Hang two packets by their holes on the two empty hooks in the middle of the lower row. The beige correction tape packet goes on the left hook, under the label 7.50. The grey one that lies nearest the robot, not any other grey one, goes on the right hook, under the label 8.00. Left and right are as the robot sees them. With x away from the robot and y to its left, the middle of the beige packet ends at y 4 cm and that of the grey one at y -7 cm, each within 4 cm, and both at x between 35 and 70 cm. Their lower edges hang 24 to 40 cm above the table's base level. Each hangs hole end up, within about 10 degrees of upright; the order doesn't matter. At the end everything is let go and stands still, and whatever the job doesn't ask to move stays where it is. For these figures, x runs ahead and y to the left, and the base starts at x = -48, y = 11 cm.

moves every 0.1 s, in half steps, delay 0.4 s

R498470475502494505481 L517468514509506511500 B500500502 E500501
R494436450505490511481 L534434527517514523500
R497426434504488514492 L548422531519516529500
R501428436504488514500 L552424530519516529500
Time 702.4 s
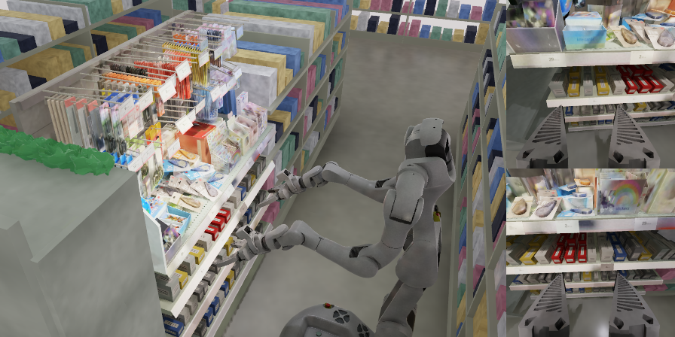C534 R509850694427562530539502592114e645795627 L466849595429561534544501590119e601795522 E500521

R501430436506486513500 L552424534520518526500
R499430437506486513500 L551424532520518526500
R499428437506486513500 L548422529521516528500
R497426438506488513500 L547422528521516528500
R497424438506488513500 L548422529519516529500
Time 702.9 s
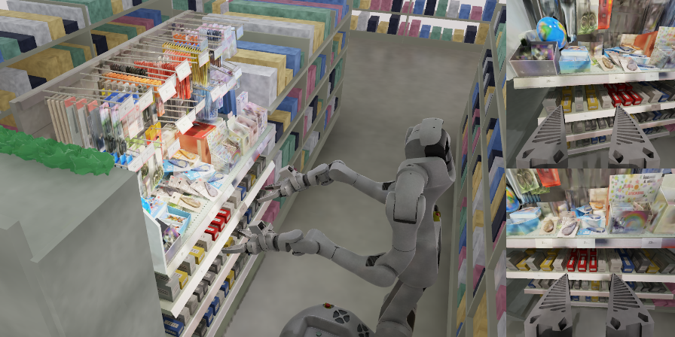C534 R507832680418552524530503595099e651796625 L475831602423538551554498584119e612796514 E500521

R497424438506488515500 L547422528519516529500
R499458463503492507500 L538442523516512521500
R502488488 L527466517510508513500
L519478514506506508500
L516480511505504507500
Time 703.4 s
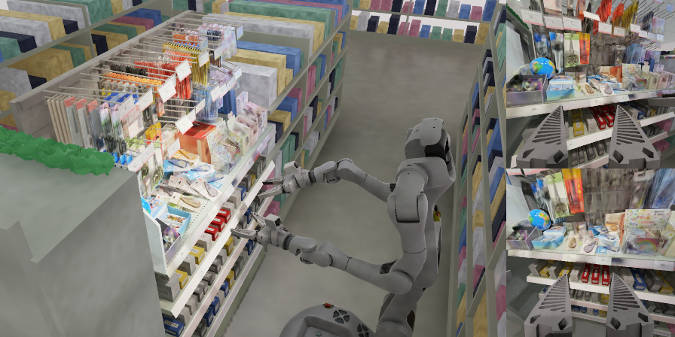C534 R506813664410540517519501598099e657797623 L486810610425508566566499575119e622795507 E500521

L513484510504504505500
L512488508504504505500
L509490507503504503500
L508490508503504503500
L508490508
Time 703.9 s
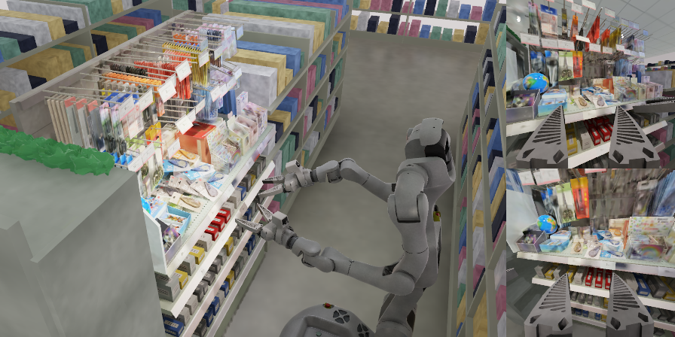C534 R506811663409540515517501598099e659797623 L490803612428497570570500572119e623795506 E500521

L507488506502502504500
L508486508504502505500
L507492506
L504498505
L502498504
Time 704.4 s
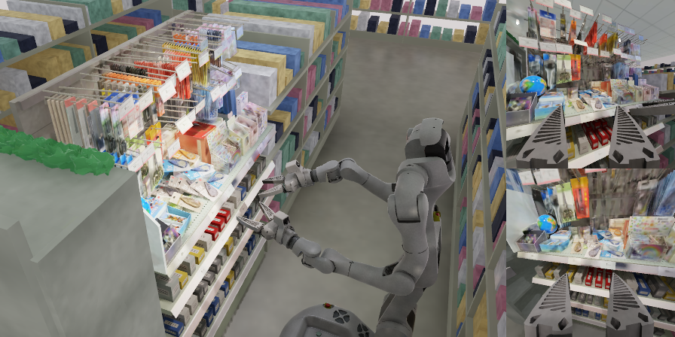C534 R506811663410540515517501598099e659797623 L491801613429495571571500571119e623795506 E500521

L502496504
L502494504
L502496504
L502496504
hold
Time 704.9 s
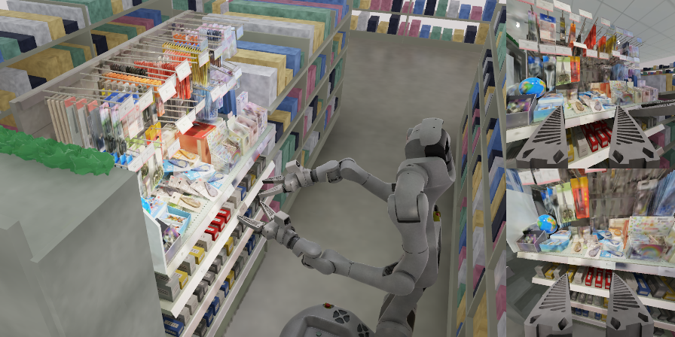C534 R506811663410540515517501598099e659797623 L492801613430493571571501570119e623795506 E500521

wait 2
B504503500
B508505500
B512508501
B516510501
B517512500
B518513500
B518513500
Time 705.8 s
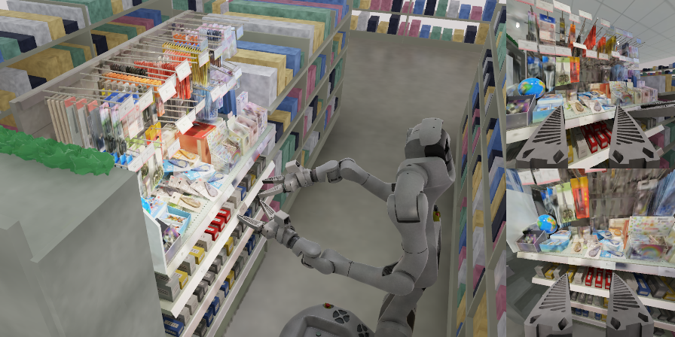C534 R504811663410540515517501598099e657797623 L491800614430493571571500570119e621795506 E500521

B518513500
B518513500
B518513500
B519513500
B519513500
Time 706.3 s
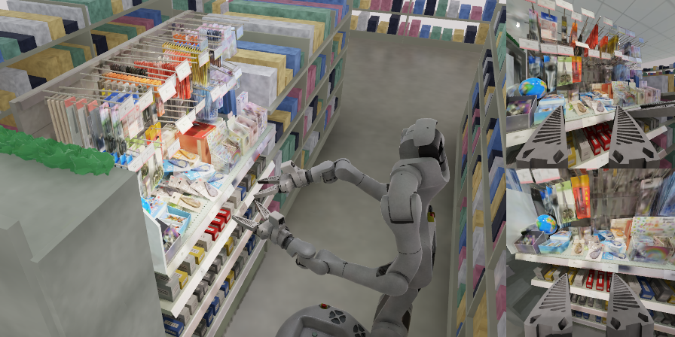C534 R498811662409540515517501598099e651797622 L485800613430493571571500570119e616795505 E500521

B519512500
B519512500
B518512500
B518513500
B518513500
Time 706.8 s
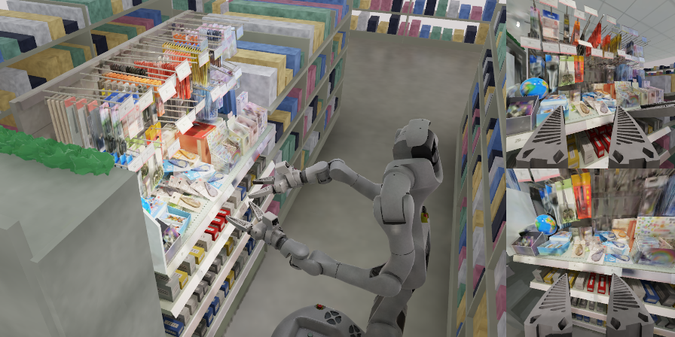C534 R493811661409540515517501598099e646797621 L479800612430493571571500570119e610795504 E500521

B518513500
B518513500
B518513500
B518513500
B518513500
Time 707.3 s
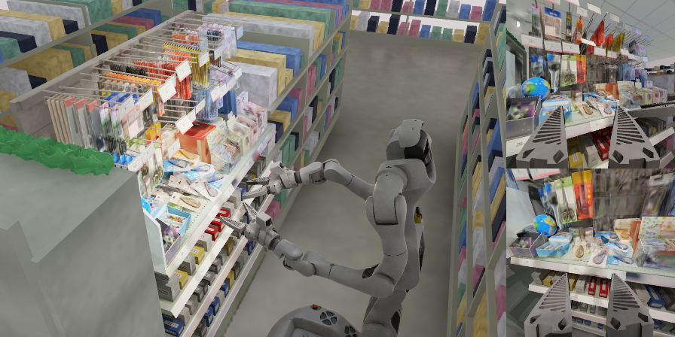C534 R486811660409540515517501598099e639797620 L472800611430493571571500570119e603795503 E500521

B519513500
B519513500
B519512500
B518512500
B518512500
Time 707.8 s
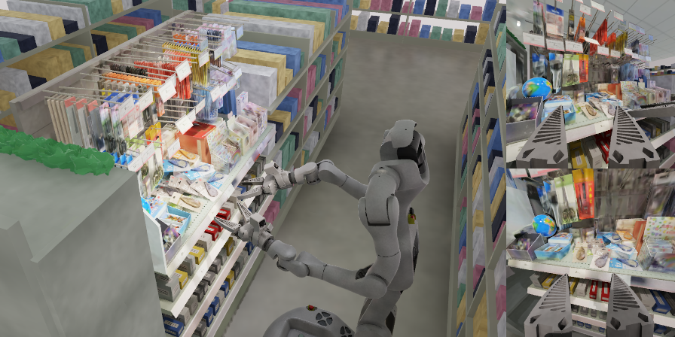C534 R480811659410540515517501598099e633797619 L467800610430493571571500570119e598795502 E500521

B518513500
B518513500
B518513500
B518513500
B518513500
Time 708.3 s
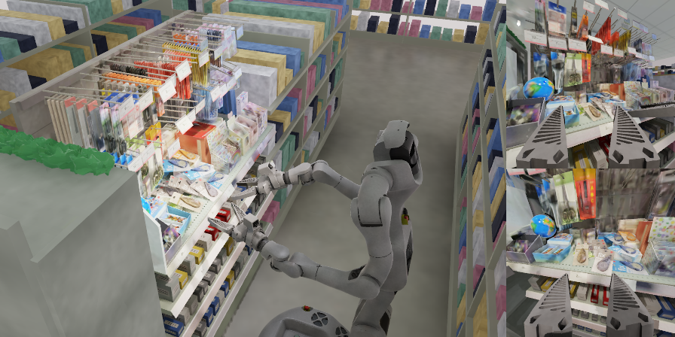C534 R474811658410540515517501598099e627797618 L461800609430493571571500570119e592795502 E500521

B519513500
B519513500
B519513500
B519513500
B518513500
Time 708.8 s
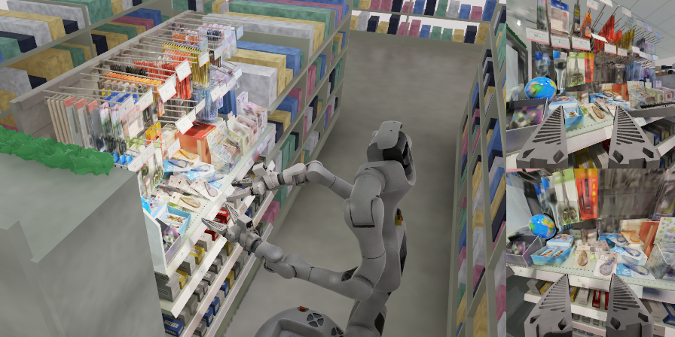C534 R467811657410540515517501598099e621797617 L454800608430493571571500570119e585795500 E500521

B518512500
B518512500
B518512500
B518513500
B518513500
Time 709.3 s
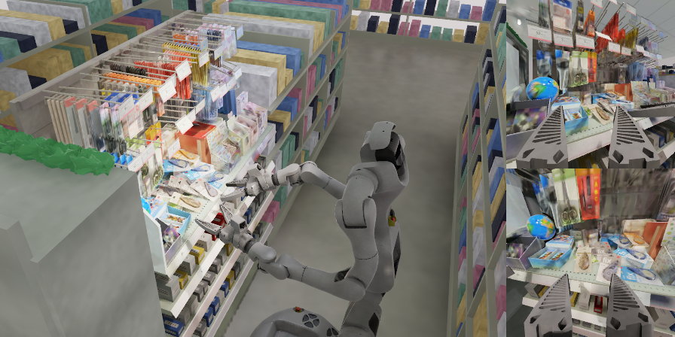C534 R461811656410540515517501598099e614797616 L448800607430493571571500570119e579795499 E500521

B518513500
B518513500
B518513500
B519513500
B519513500
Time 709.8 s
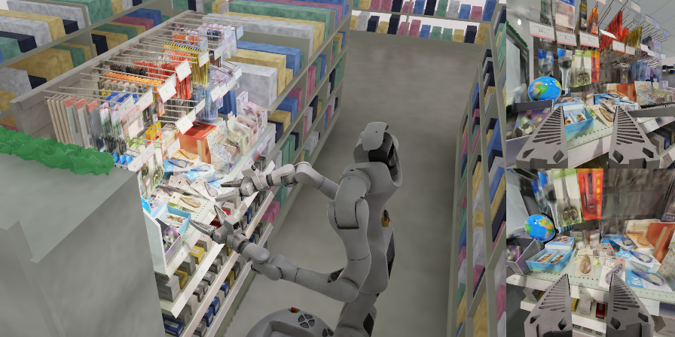C534 R456811655410540515517501598099e609797615 L442800606430493571571500570119e573795499 E500521

B519513500
B518513500
B518512500
B518512500
B518512500
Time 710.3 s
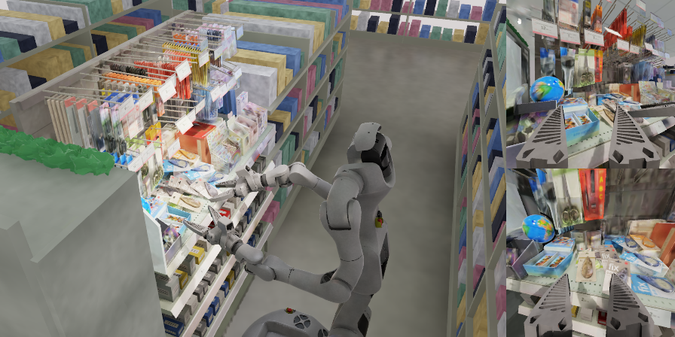C534 R449811654410540515517501598099e603797614 L436800605430493571571500570119e567795497 E500521

B518513500
B518513500
B518513500
B514510500
B510507500
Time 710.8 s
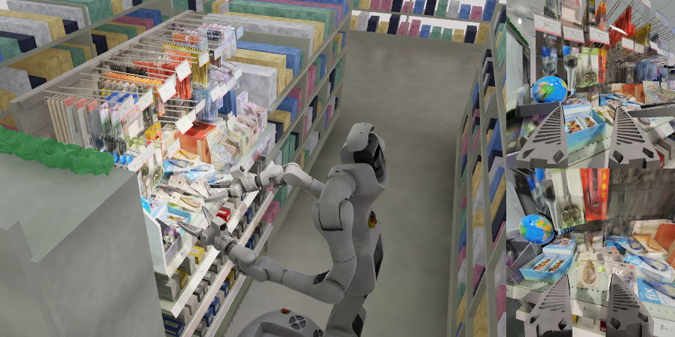C534 R443811653410540515517501598099e596797613 L429800604430493571571500570119e560795496 E500521

B506505500
hold
hold
hold
hold
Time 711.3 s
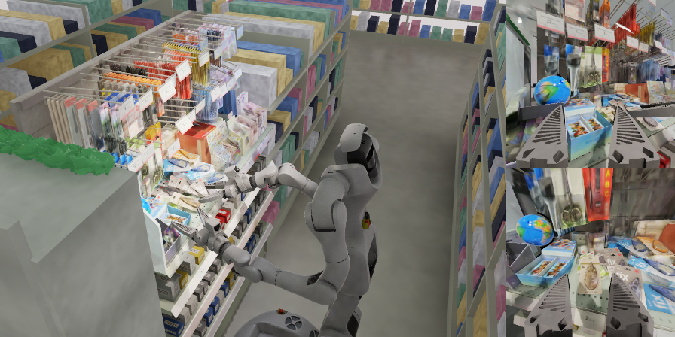C534 R439811652410540515517501598099e590797613 L425800603430493571571500570119e556795496 E500521

R483520501499500487495
R467542504497500473495
R456544504495500469494
R457534506497500473500
R470520502499498483500
R476516500499498487500
R480524498498500486500
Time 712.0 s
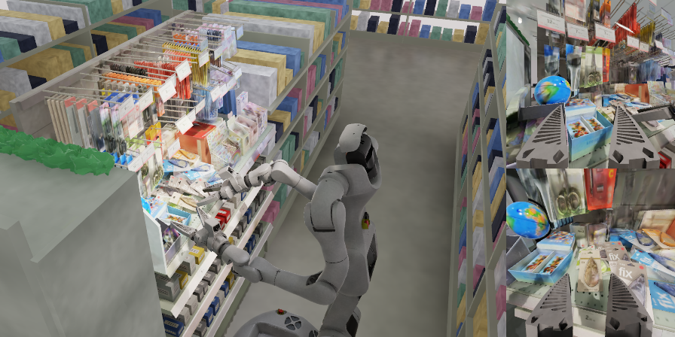C534 R433820653418555514518501598092e578795615 L425800603430493571571500570119e556795496 E500521

R479522496497500488500
R486510497499498494500
R493510499
R494514496500500496500
R491516493
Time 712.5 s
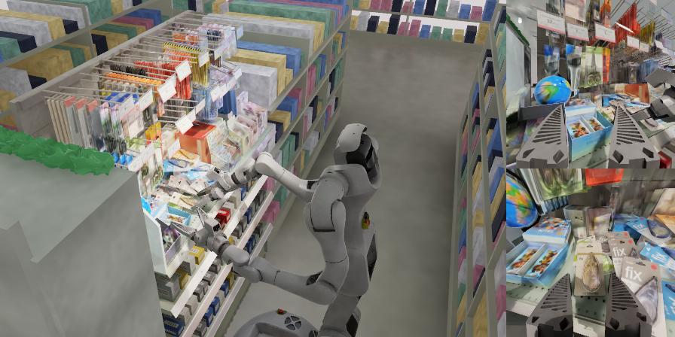C534 R428825654425564513518501598092e565791618 L425800603430493571571500570119e556795496 E500521

R491510495
R495508498
R493506499
R493510499
R493510499
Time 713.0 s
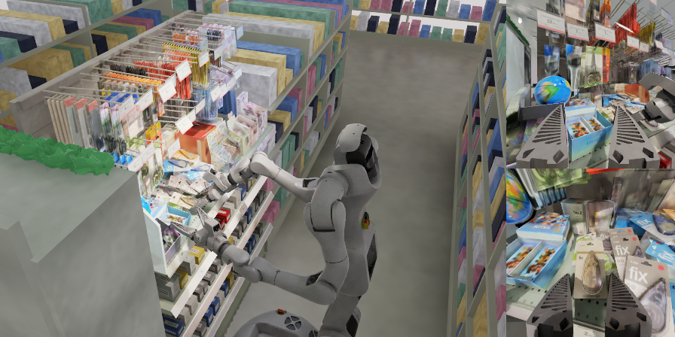C534 R427828654427567513518500598092e562789619 L425800603430493571571500570119e556795496 E500521

R495506498
R497502497500498500495
R498500496500498500495
R498500496500500500494
R498502494500500500494
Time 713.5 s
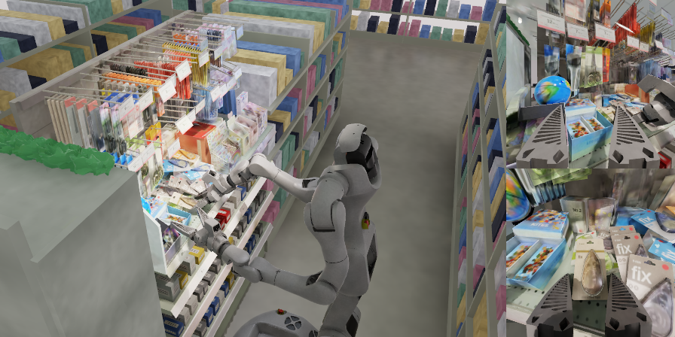C534 R426830654426567513518500598091e562789619 L425800603430493571571500570119e556795496 E500521

R498502496500500500494
R499500498500500500494
R499500498500500500494
R499500498500500500494
R500500500500500500494
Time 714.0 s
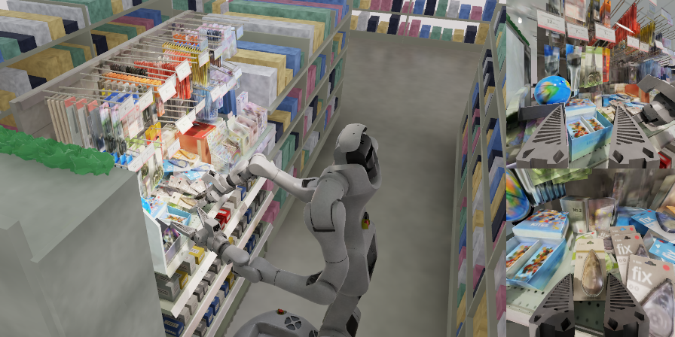C534 R426830654426567513517500598080e561789619 L425800603430493571571500570119e556795496 E500521

R500500500500500500494
R500500500500500500494
R500500500500500500495
R500500500500500500495
R500502500500500500507
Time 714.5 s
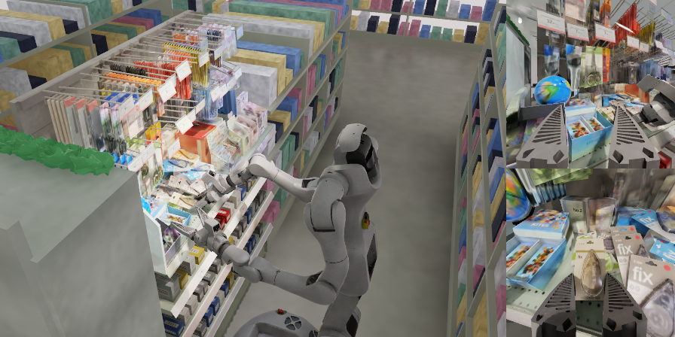C534 R425830654426566513517500598072e561789619 L425800603430493571571500570119e556795496 E500521

hold
hold
hold
R506476499501500508500
R513452499503500516500
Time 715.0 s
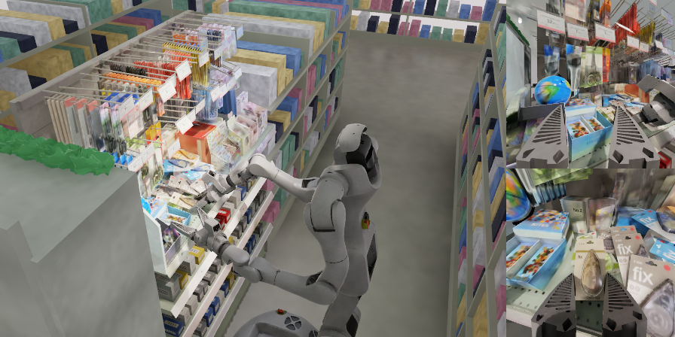C534 R425830654426566513517500598072e563790619 L425800603430493571571500570119e556795496 E500521

R515442504505500522500
R512442512505502526500
R507442525507504532500
R506442539508506534500
R506440543509508535500
R504438544509508535500
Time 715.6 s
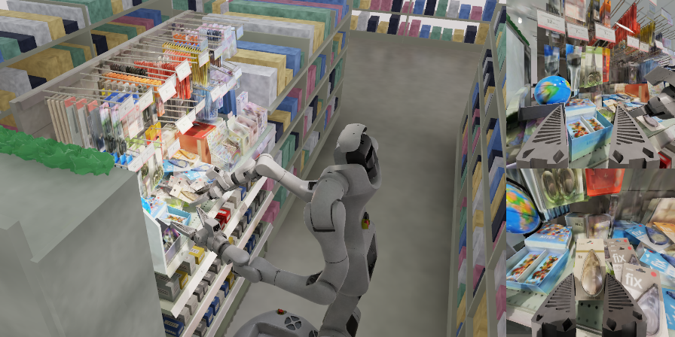C534 R426818655417554515518500598072e570792617 L425800603430493571571500570119e556795496 E500521

R504440544511508535500
R504442544511508535500
R504442544511508536500
R504442544510508537500
R504440544509508535500
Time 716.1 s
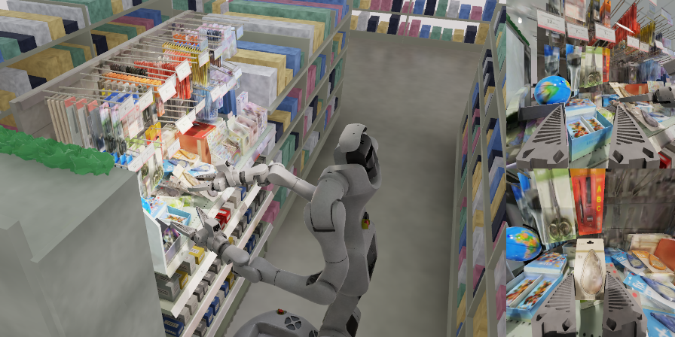C534 R426800664406524523523499597072e583796615 L425800603430493571571500570119e556795496 E500521

R504438544509508535500
R501434543510508537500
R498428545510508537500
R498426545510508537500
R498424546510508539500
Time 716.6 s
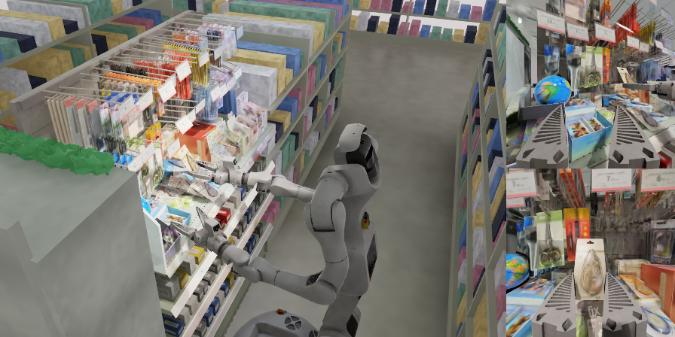C534 R426783675406487530531499595072e584796615 L425800603430493571571500570119e556795496 E500521

R499452529506504524500
R499476513501502508500
R501492508
R501496508
R501496508
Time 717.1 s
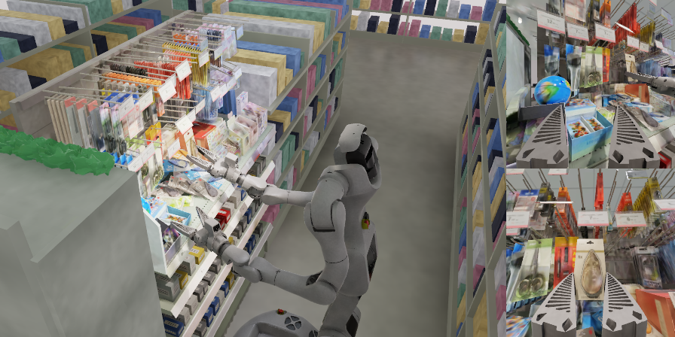C534 R426769682414461533535500594072e576795618 L425800603430493571571500570119e556795496 E500521

R501496508
R502498504
hold
hold
hold
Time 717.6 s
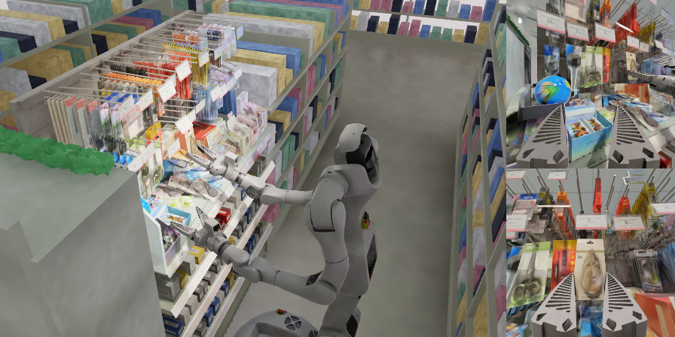C534 R426769683414461533536501593072e574794619 L425800603430493571571500570119e556795496 E500521

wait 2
R499482503
R497466503
R497462503500498500500
R498466505
R498468505
R497468503500498500500
R493480505
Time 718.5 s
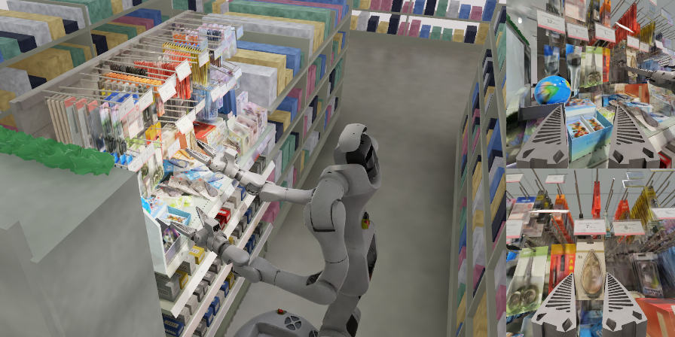C534 R425761684414460533535501594072e574794619 L425800603430493571571500570119e556795496 E500521

R489488505
R486494504
R486500504
R488504503
R488504503
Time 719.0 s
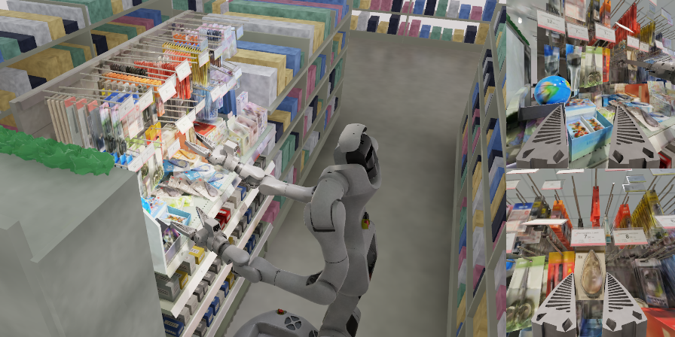C534 R424755685414459532534501594072e574794620 L425800603430493571571500570119e556795496 E500521

R488502503
R490500502
R494500501
hold
hold
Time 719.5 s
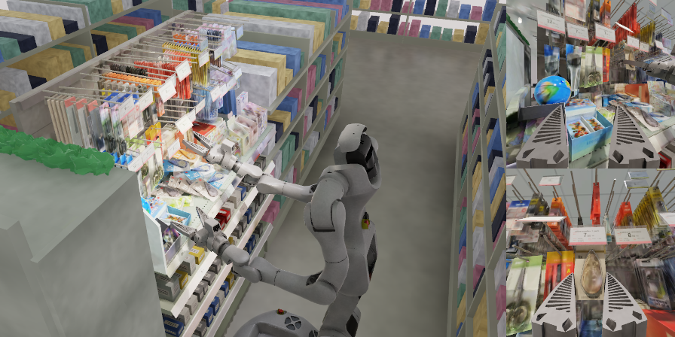C534 R421755686414460532535501594072e571793621 L425800603430493571571500570119e556795496 E500521

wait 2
R498500501
R494500502
R493500503
R493500505
R493500505
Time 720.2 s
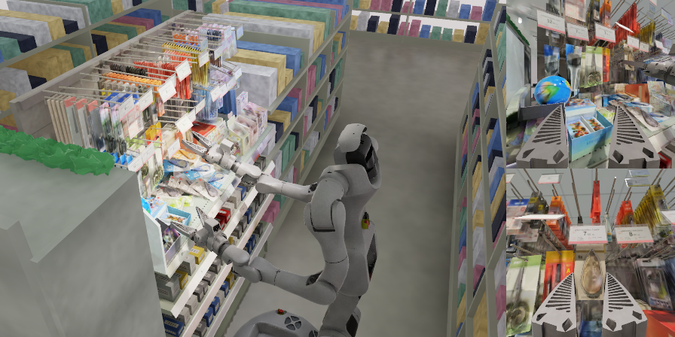C534 R421755686414460532534501594072e570793622 L425800603430493571571500570119e556795496 E500521

R493502505
R493502505
R494502502
R496502502
hold
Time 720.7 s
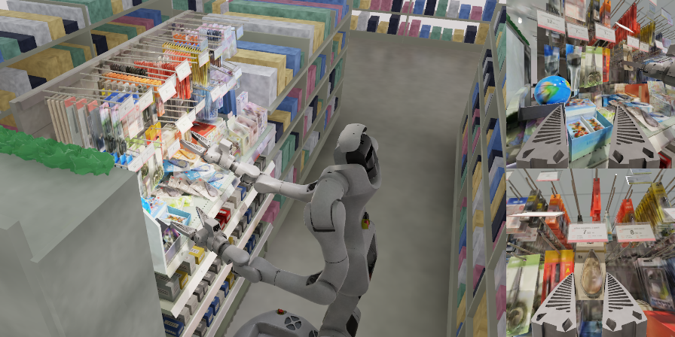C534 R419755687414460532534501594072e568792622 L425800603430493571571500570119e556795496 E500521

hold
hold
R496502502
R493504503
R491506504502500499500
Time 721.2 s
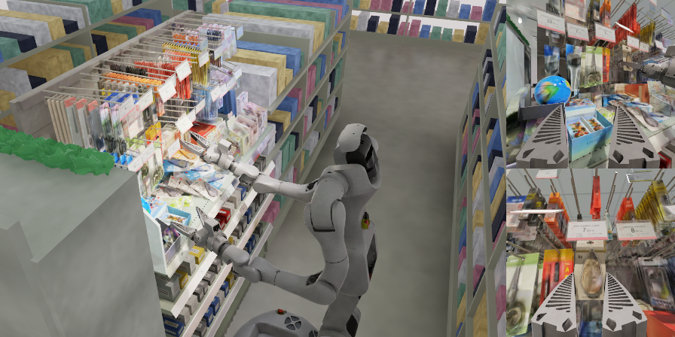C534 R418756688414460532534501594072e567792623 L425800603430493571571500570119e556795496 E500521

R491506504
R486504504503500503500
R481502506503500507500
R480498504504500509500
R481496502505500507500
R485496500504500505500
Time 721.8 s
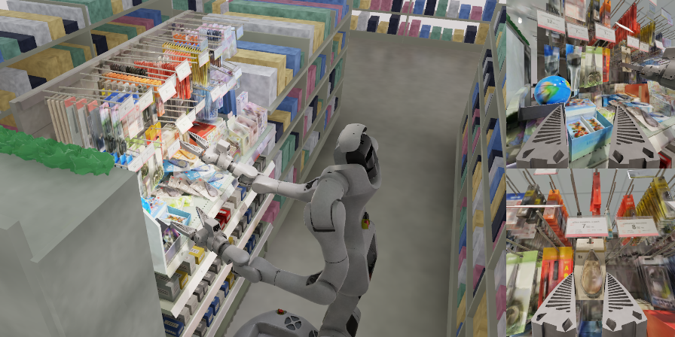C534 R416757689415458532535501594072e563790624 L425800603430493571571500570119e556795496 E500521

R490498498
R490498498502500504500
R488500498502500506500
R487498499
R487498499503500503500
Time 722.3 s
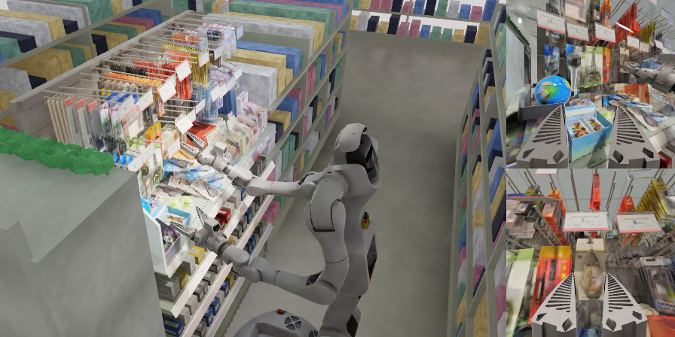C534 R413757690417454531535501594072e556786627 L425800603430493571571500570119e556795496 E500521

R492498497
R495496493503500501520
R497498493501498502520
R497500493500498500513
R496500495
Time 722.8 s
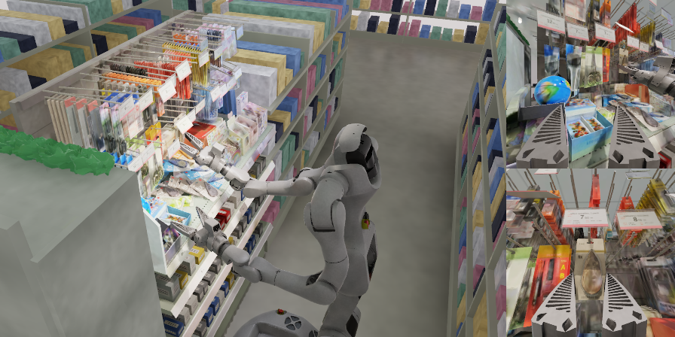C534 R411757692419451531535501594071e551782629 L425800603430493571571500570119e556795496 E500521

R496506495
R498510496
R499506498
hold
hold
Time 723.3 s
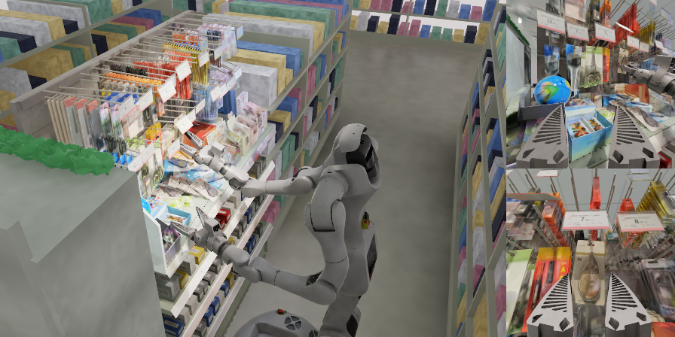C534 R410757691419450530535501594091e550782629 L425800603430493571571500570119e556795496 E500521

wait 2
R517514493497502493510
R524514490495502489510
R545530483494502481505
R536524487495502485500
R541542484492504482500
R545550483489504474500
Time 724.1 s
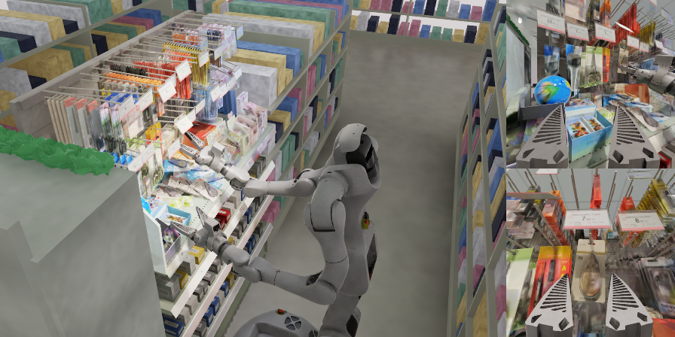C534 R412758690417454532535501594099e556786626 L425800603430493571571500570119e556795496 E500521

R537542484491502480500
R534548488491504480500
R534558488490504476500
R529552487490502478500
R530554489490504478500
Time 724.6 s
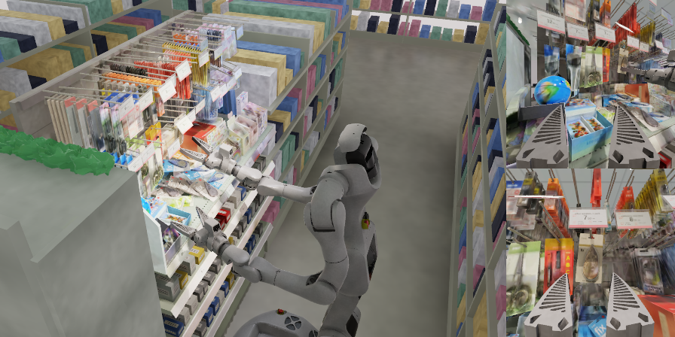C534 R422768686411473537538501593099e575794617 L425800603430493571571500570119e556795496 E500521

R534560488488504477500
R530552489489504479500
R530552489490504478500
R533558486490504476500
R530552489491502480500
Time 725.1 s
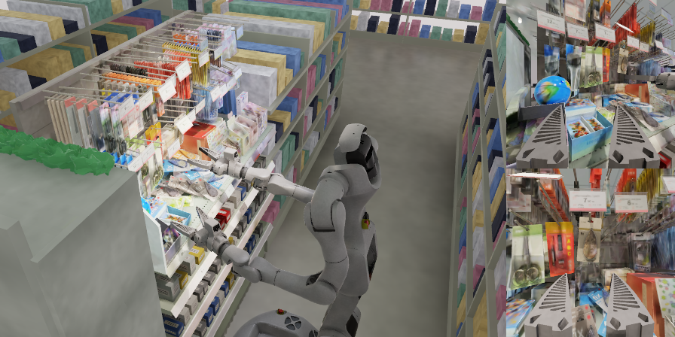C534 R429780683409493541541502591099e584796612 L425800603430493571571500570119e556795496 E500521

R530550489489502479500
R535558489487504475500
R530548489490504478500
R530550489491504480500
R530550489490504478500
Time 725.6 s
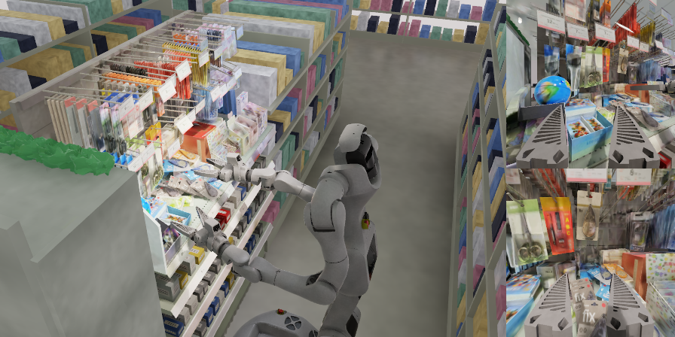C534 R437796680411517543543502590099e589796607 L425800603430493571571500570119e556795496 E500521

R528548490491504480500
R514520496495502489500
R510514498497502493500
R512516497496502491500
R512516497496502491500e493502509
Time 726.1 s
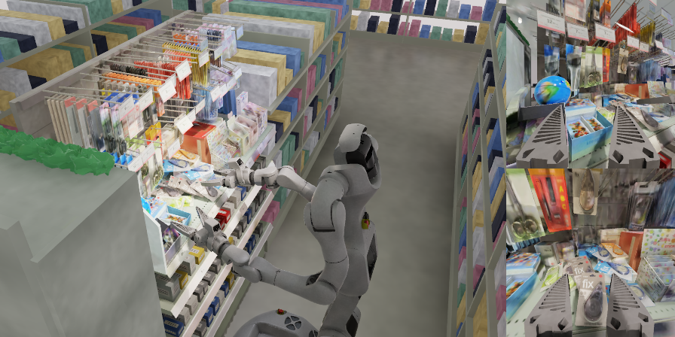C534 R444808677417535543546501589099e589795604 L425800603430493571571500570119e556795496 E500521

R508510499497502493500e493502514
R504508500498500494500
R504504498497500497500
R503502501497500497500
R503502503
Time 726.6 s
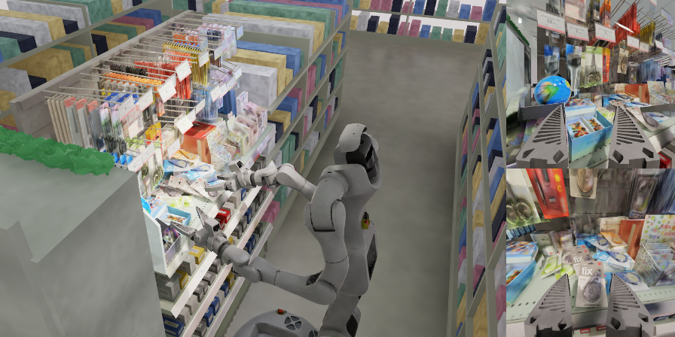C534 R448814675421544543548500588099e588795604 L425800603430493571571500570119e556795496 E500521

R503502503499502498500
R504504500498502496500
R504504500
R499496503
R497494503
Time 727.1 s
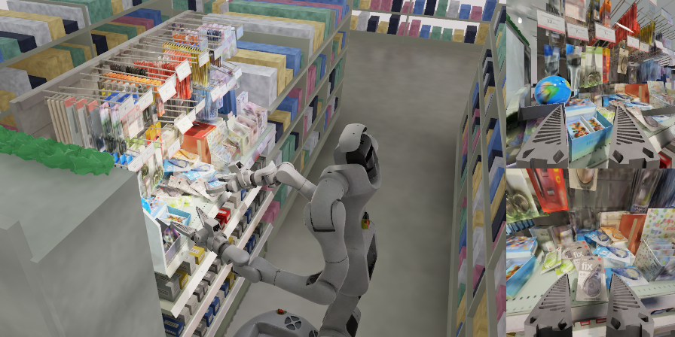C534 R449816675422547542548500588099e587795605 L425800603430493571571500570119e556795496 E500521

R497494503
R497494503
R497494503
R499494503
R499496503
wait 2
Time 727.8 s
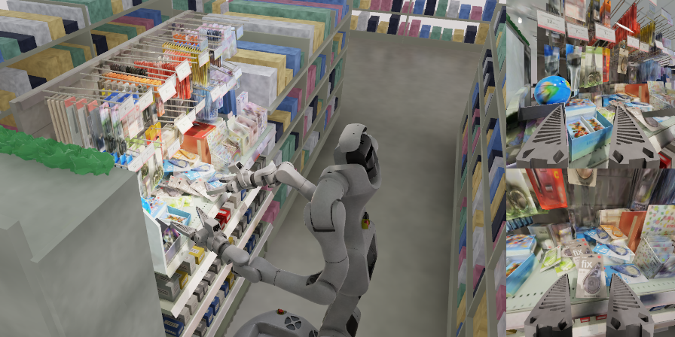C534 R449817674423548542548500588099e586795605 L425800603430493571571500570119e556795496 E500521

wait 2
R492518508493500488500
R485536511487500475500
R483520507488500483500
R480512504491500489500
R485524505490500487500
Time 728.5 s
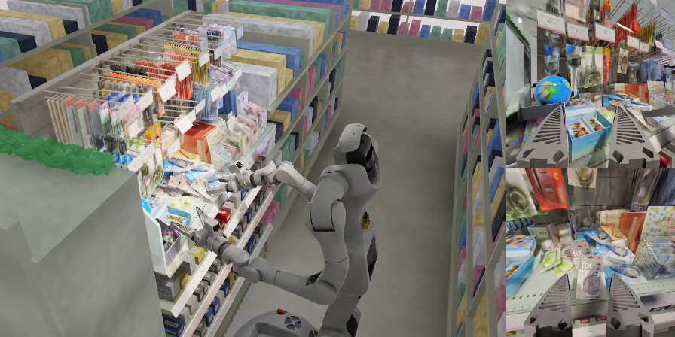C534 R449820676427554541548499588099e581794606 L425800603430493571571500570119e556795496 E500521

R484520503493498488500
R486516502495498493500
R490516502
R494516501497500497500
R494510501
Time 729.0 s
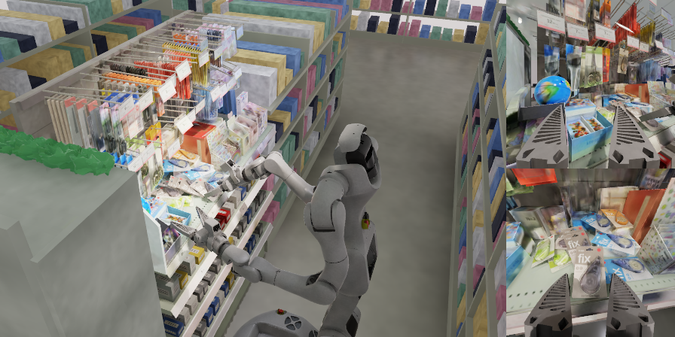C534 R446825677434565537548500588099e569791609 L425800603430493571571500570119e556795496 E500521

R494508501e500502515
R496512502e507506517
R498510510
R496510506
R497508503
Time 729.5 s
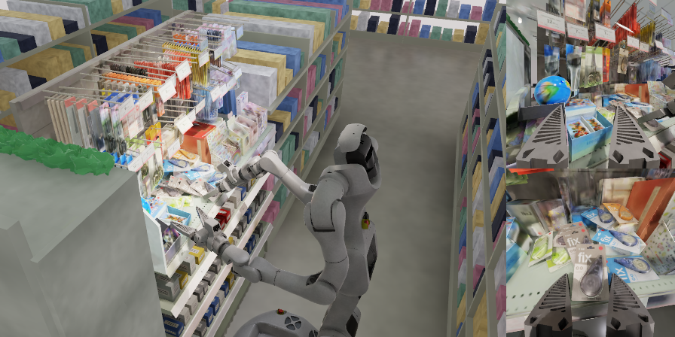C534 R444828677435567535548500588099e566790611 L425800603430493571571500570119e556795496 E500521

R498504501498500501495
R498502501498500501495
R497502499498500501494
R497502499500500500494
R497502499501500502494
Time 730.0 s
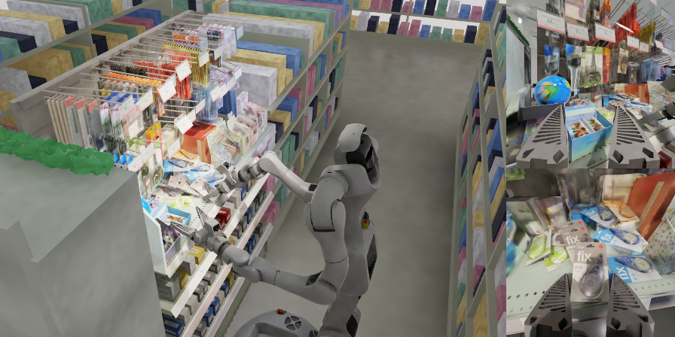C534 R444829678435567536548500588098e566791613 L425800603430493571571500570119e556795496 E500521

R497500499501500502494
R501504497500500500494
R501504497500500500494
R501504497500500500494
R501502497500500500494
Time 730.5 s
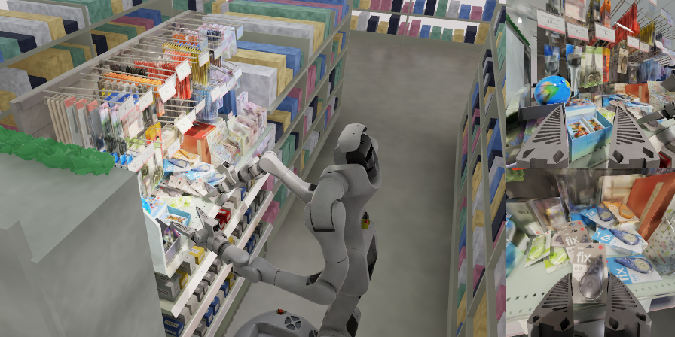C534 R444829679435566536549500587086e566791613 L425800603430493571571500570119e556795496 E500521

R501502497499500498494
R501502497499498498495
R501502497499498498495
R501502497500500500507
hold
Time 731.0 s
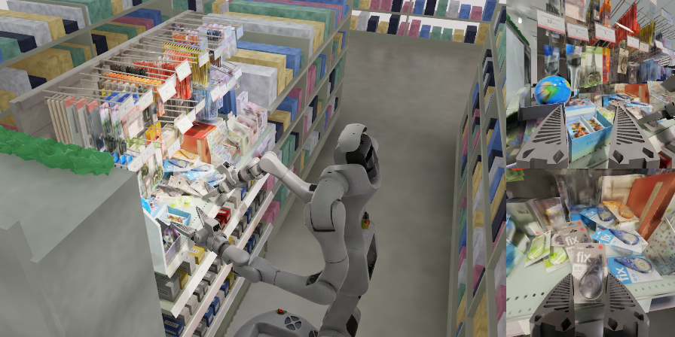C534 R444829679435566537549500587080e567791613 L425800603430493571571500570119e556795496 E500521

hold
hold
hold
R506478498503500507500
R510454493506500515500
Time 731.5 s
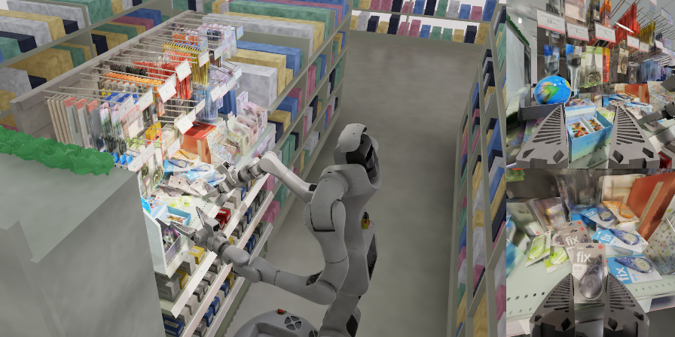C534 R443829678435566536549500587080e568791613 L425800603430493571571500570119e556795496 E500521

R508436508511498521500
R502432521513498525500
R494428537515498530500
R488426542515496535500
R487426551515494535500
R489426555515494535500
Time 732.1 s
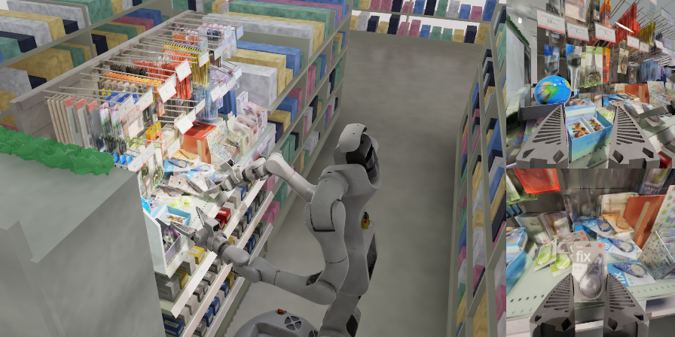C534 R444817680425553539547501588079e577794613 L425800603430493571571500570119e556795496 E500521

R486426554516496537500
R488426553516496537500
R488426553515496535500
R488426553517496534500
R486422554516494537500
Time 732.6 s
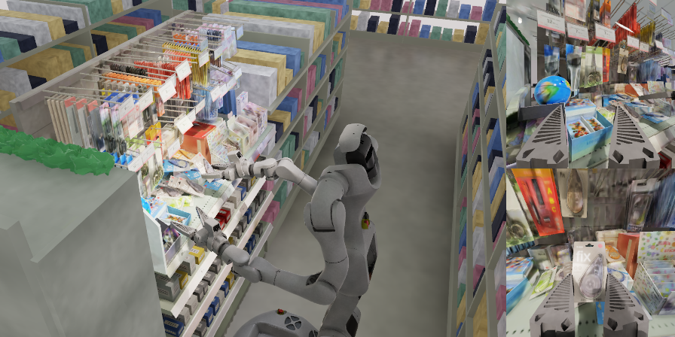C534 R440800689412525540542504591079e588797618 L425800603430493571571500570119e556795496 E500521

R485416557517494539500
R485412557517496539500
R484412555517496539500
R485408557517496539500
R487408556517496539500
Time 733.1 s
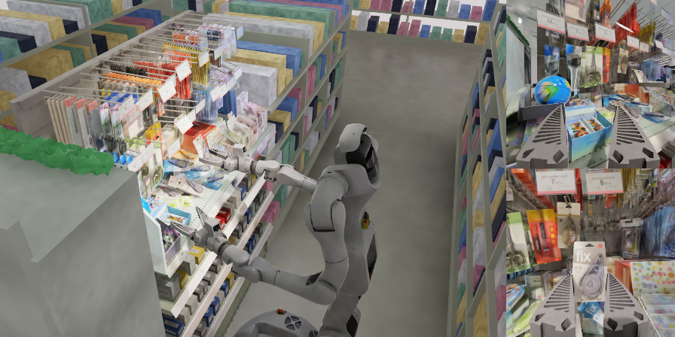C534 R437783701407492536536504593079e587797624 L425800603430493571571500570119e556795496 E500521

R493434538510500524500
R498464520504502509500
R502482510
R504486509
R504486509
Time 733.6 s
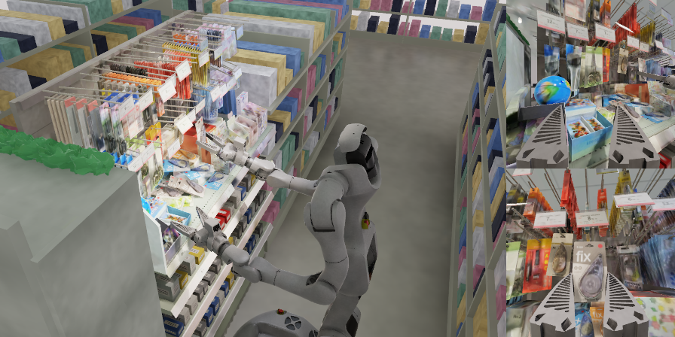C534 R433767711412463529531502595078e575794632 L425800603430493571571500570119e556795496 E500521

R503486507
R504490505
R503492503
R503494501
hold
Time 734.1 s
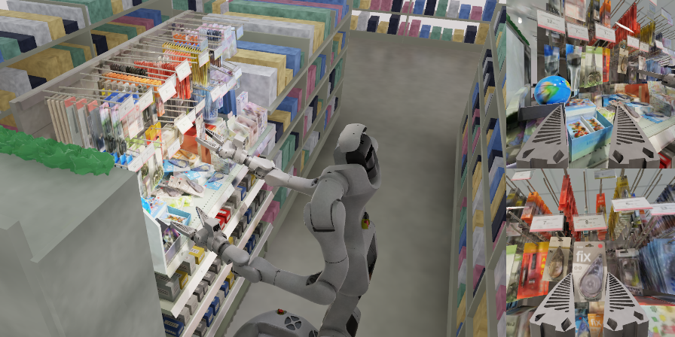C534 R433766712412462530531502595078e572793633 L425800603430493571571500570119e556795496 E500521

hold
hold
hold
hold
R500484500499500498500
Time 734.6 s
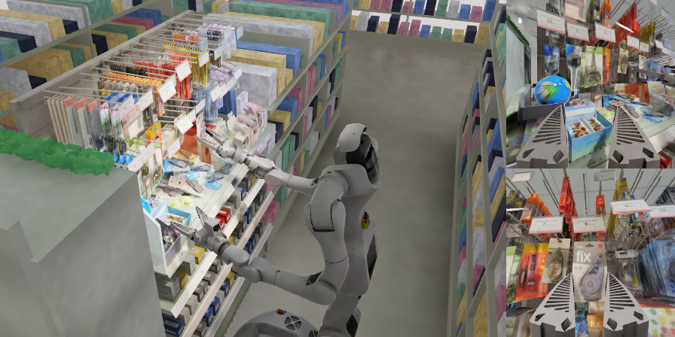C534 R433765712413461530531502595078e573793633 L425800603430493571571500570119e556795496 E500521

R500468500498502496500
R503468501497504493500
R502472499496502491500
R502474499496502491500
R500476500497502493500
R496486502
R493496505
R490502507
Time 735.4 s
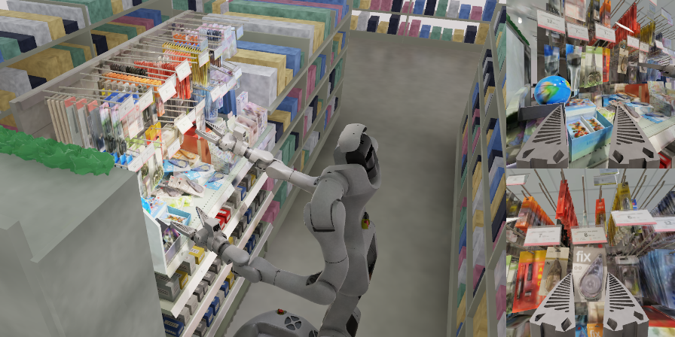C534 R433754712412465532533503594078e576794633 L425800603430493571571500570119e556795496 E500521

R487502506
R487504506
R492504501
R495504498
R497506497
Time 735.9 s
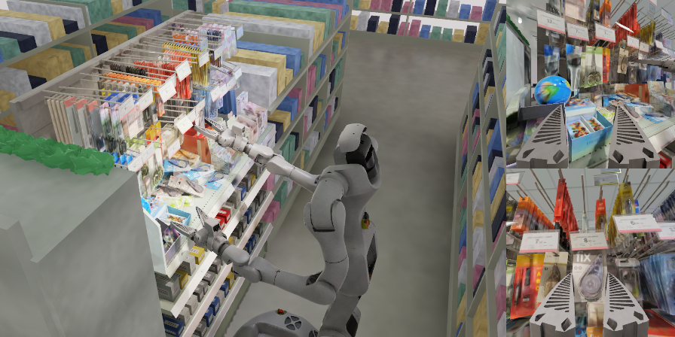C534 R432751713411467532534503594078e576794634 L425800603430493571571500570119e556795496 E500521

R497506497
R497506497
R497506497
R497506497
R497506497
R497504497
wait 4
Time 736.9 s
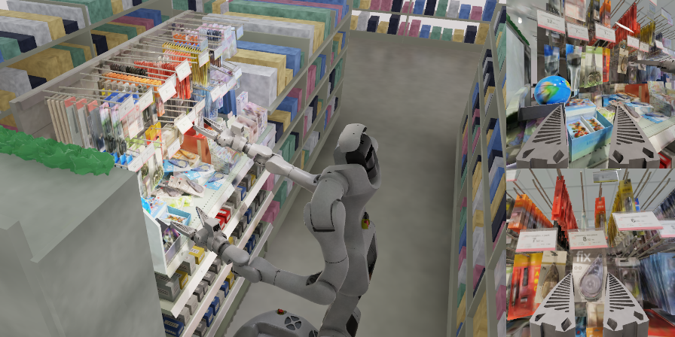C534 R431752713411467533534503594078e575793634 L425800603430493571571500570119e556795496 E500521

R498500501
R494500502
R494500502
R494500502
R494500502
R494496502500502500500
R496496502
R496498502
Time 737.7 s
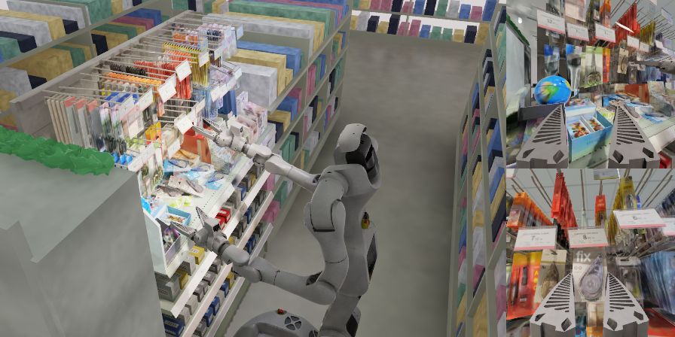C534 R430753714411468533534503594078e574793634 L425800603430493571571500570119e556795496 E500521

R494500502
R494500501
R497496499
R500494500
R502494499
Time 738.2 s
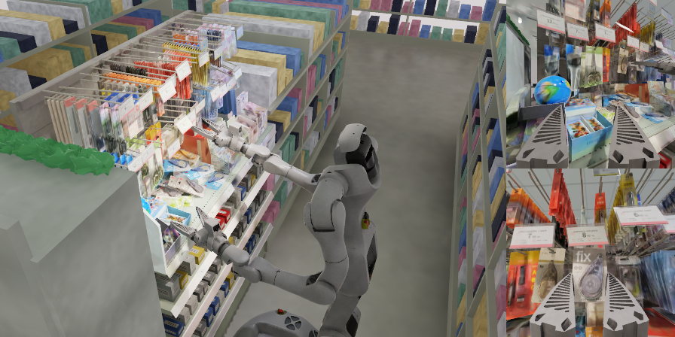C534 R428753715411468534535503594078e572793635 L425800603430493571571500570119e556795496 E500521

R502496499
R502496499
hold
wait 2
R496502502
R494504501
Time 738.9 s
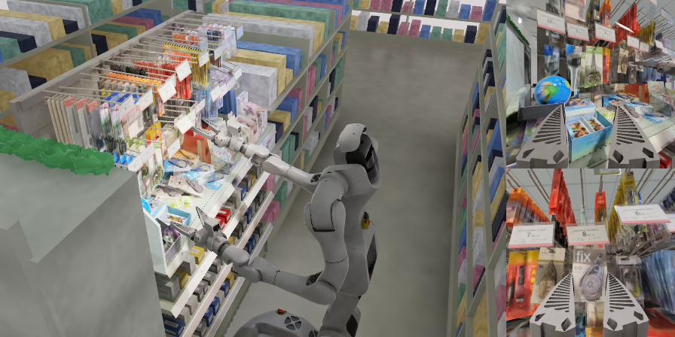C534 R428753715412468534535503594078e571792635 L425800603430493571571500570119e556795496 E500521

R491504500
R489504500
R486502502502498504500
R482500503503498507500
R486498504502500506500
R487496501502500506500
R487498501502500506500
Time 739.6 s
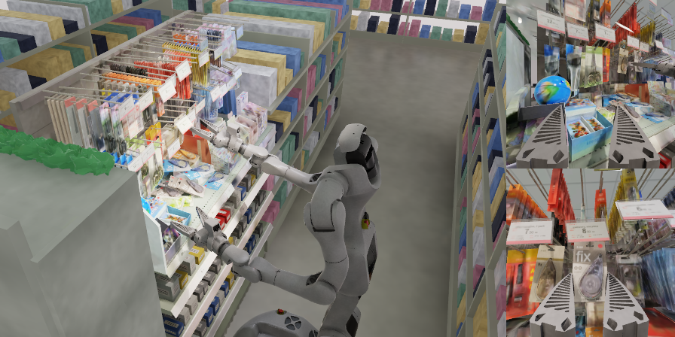C534 R426754715412467533534503594078e569791635 L425800603430493571571500570119e556795496 E500521

R486498502502500506500
R492498501
R492498501500498504500
R490498502500498504500
R491496504501500506507
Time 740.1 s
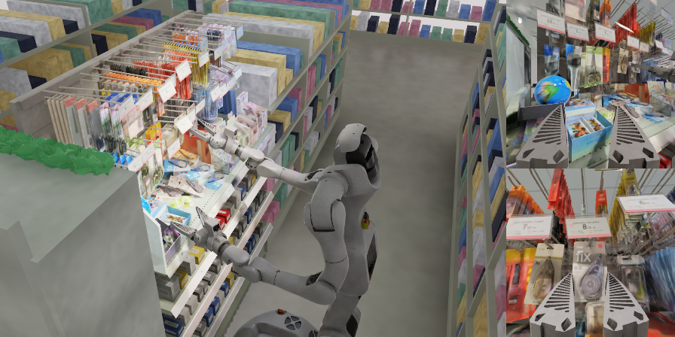C534 R423755716414462533534502594078e564789636 L425800603430493571571500570119e556795496 E500521

R490496502502500506500
R493498499502500504520
R497496499501500502520
R497498499500500500512
hold
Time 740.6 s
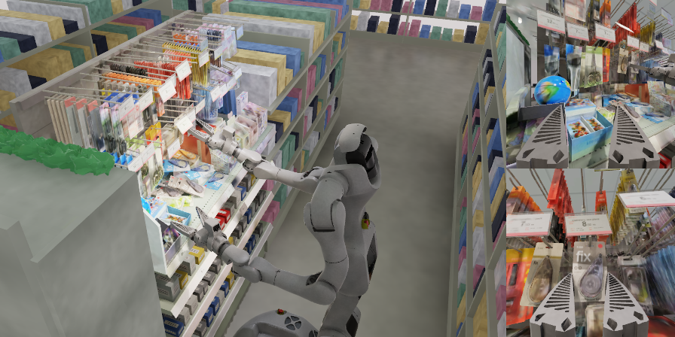C534 R421755717415459532534503594078e560787637 L425800603430493571571500570119e556795496 E500521

hold
hold
hold
hold
hold
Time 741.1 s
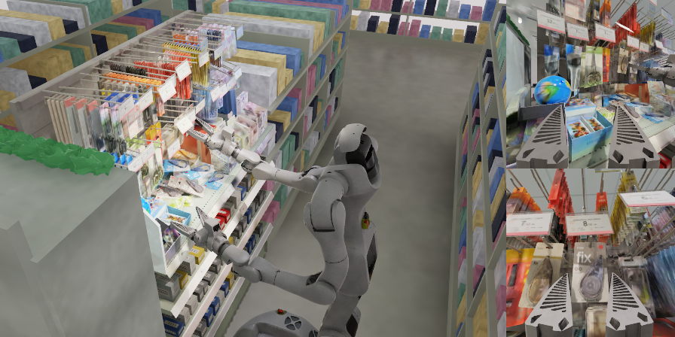C534 R420754716415458532534503594096e561787636 L425800603430493571571500570119e556795496 E500521

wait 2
R526512491498500494500
R553522481498502490500
R546532486498502490500
R546534491498502490500
R551528491496502491500
R551530491496504491500
R532524497498502494500
R526520500
R528516499500502496500
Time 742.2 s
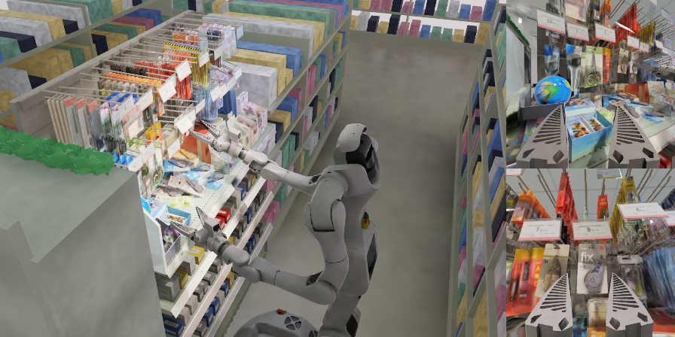C534 R431758711412465533535502594096e573793632 L425800603430493571571500570119e556795496 E500521

R529514496
R524516500498502494500
R520516502
R519512503
R518512505
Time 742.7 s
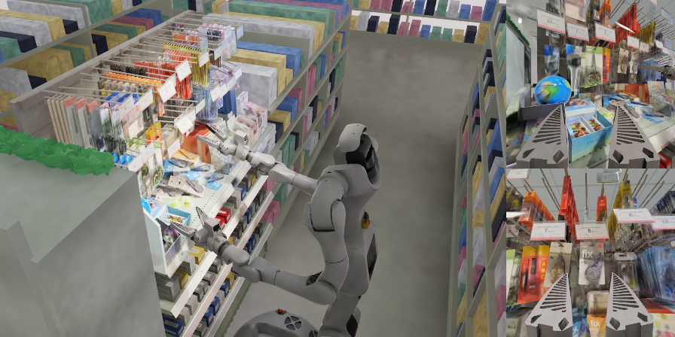C534 R437761709412468534535501593096e581795629 L425800603430493571571500570119e556795496 E500521

R516510506498502496500
R515508504
R515510504
R513510505
R509506507
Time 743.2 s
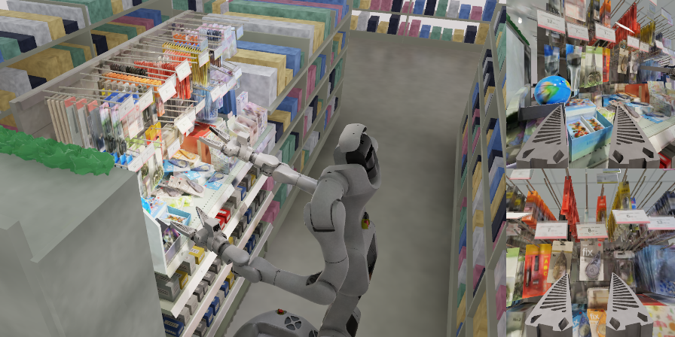C534 R439762708411470534536501593096e584796628 L425800603430493571571500570119e556795496 E500521

R508502508
R506502508
R506502508
R506504508
R504504505
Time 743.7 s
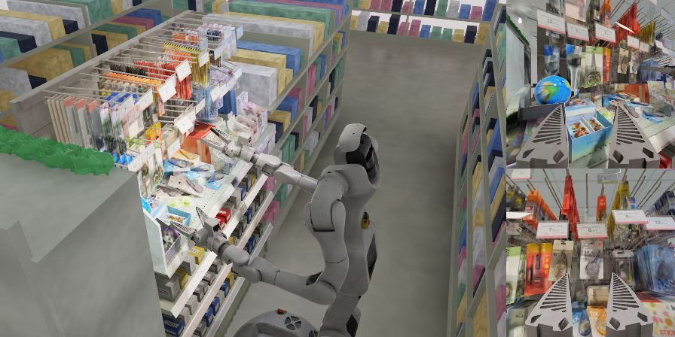C534 R440763707411471535536501593096e586797628 L425800603430493571571500570119e556795496 E500521

R503502503
hold
hold
hold
hold
hold
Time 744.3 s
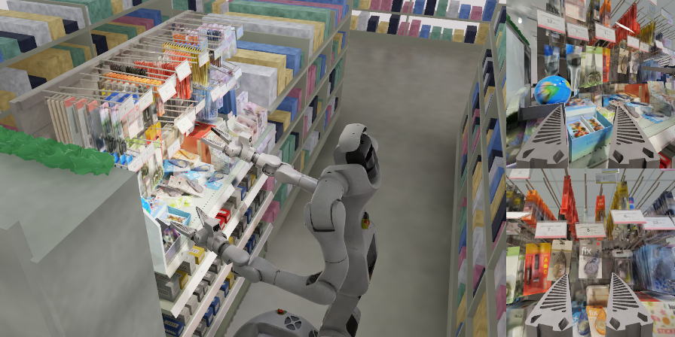C534 R441763708411471535536501593096e586797628 L425800603430493571571500570119e556795496 E500521

hold
hold
hold
hold
hold
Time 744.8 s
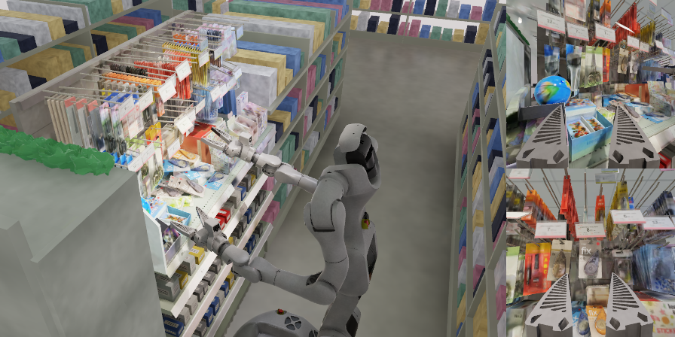C534 R441764708411471535536501593096e586797628 L425800603430493571571500570119e556795496 E500521

hold
hold
hold
hold
hold
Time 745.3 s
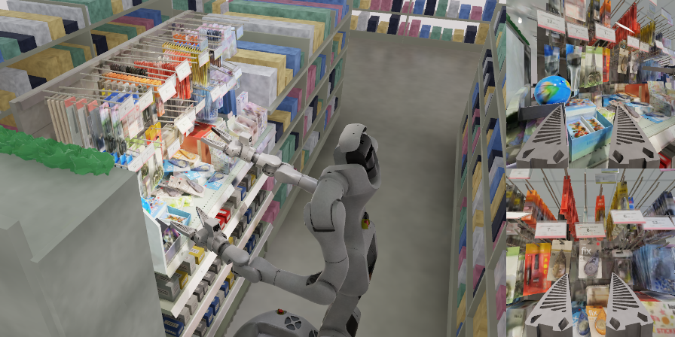C534 R441763708411471535536501593096e586797628 L425800603430493571571500570119e556795496 E500521

done
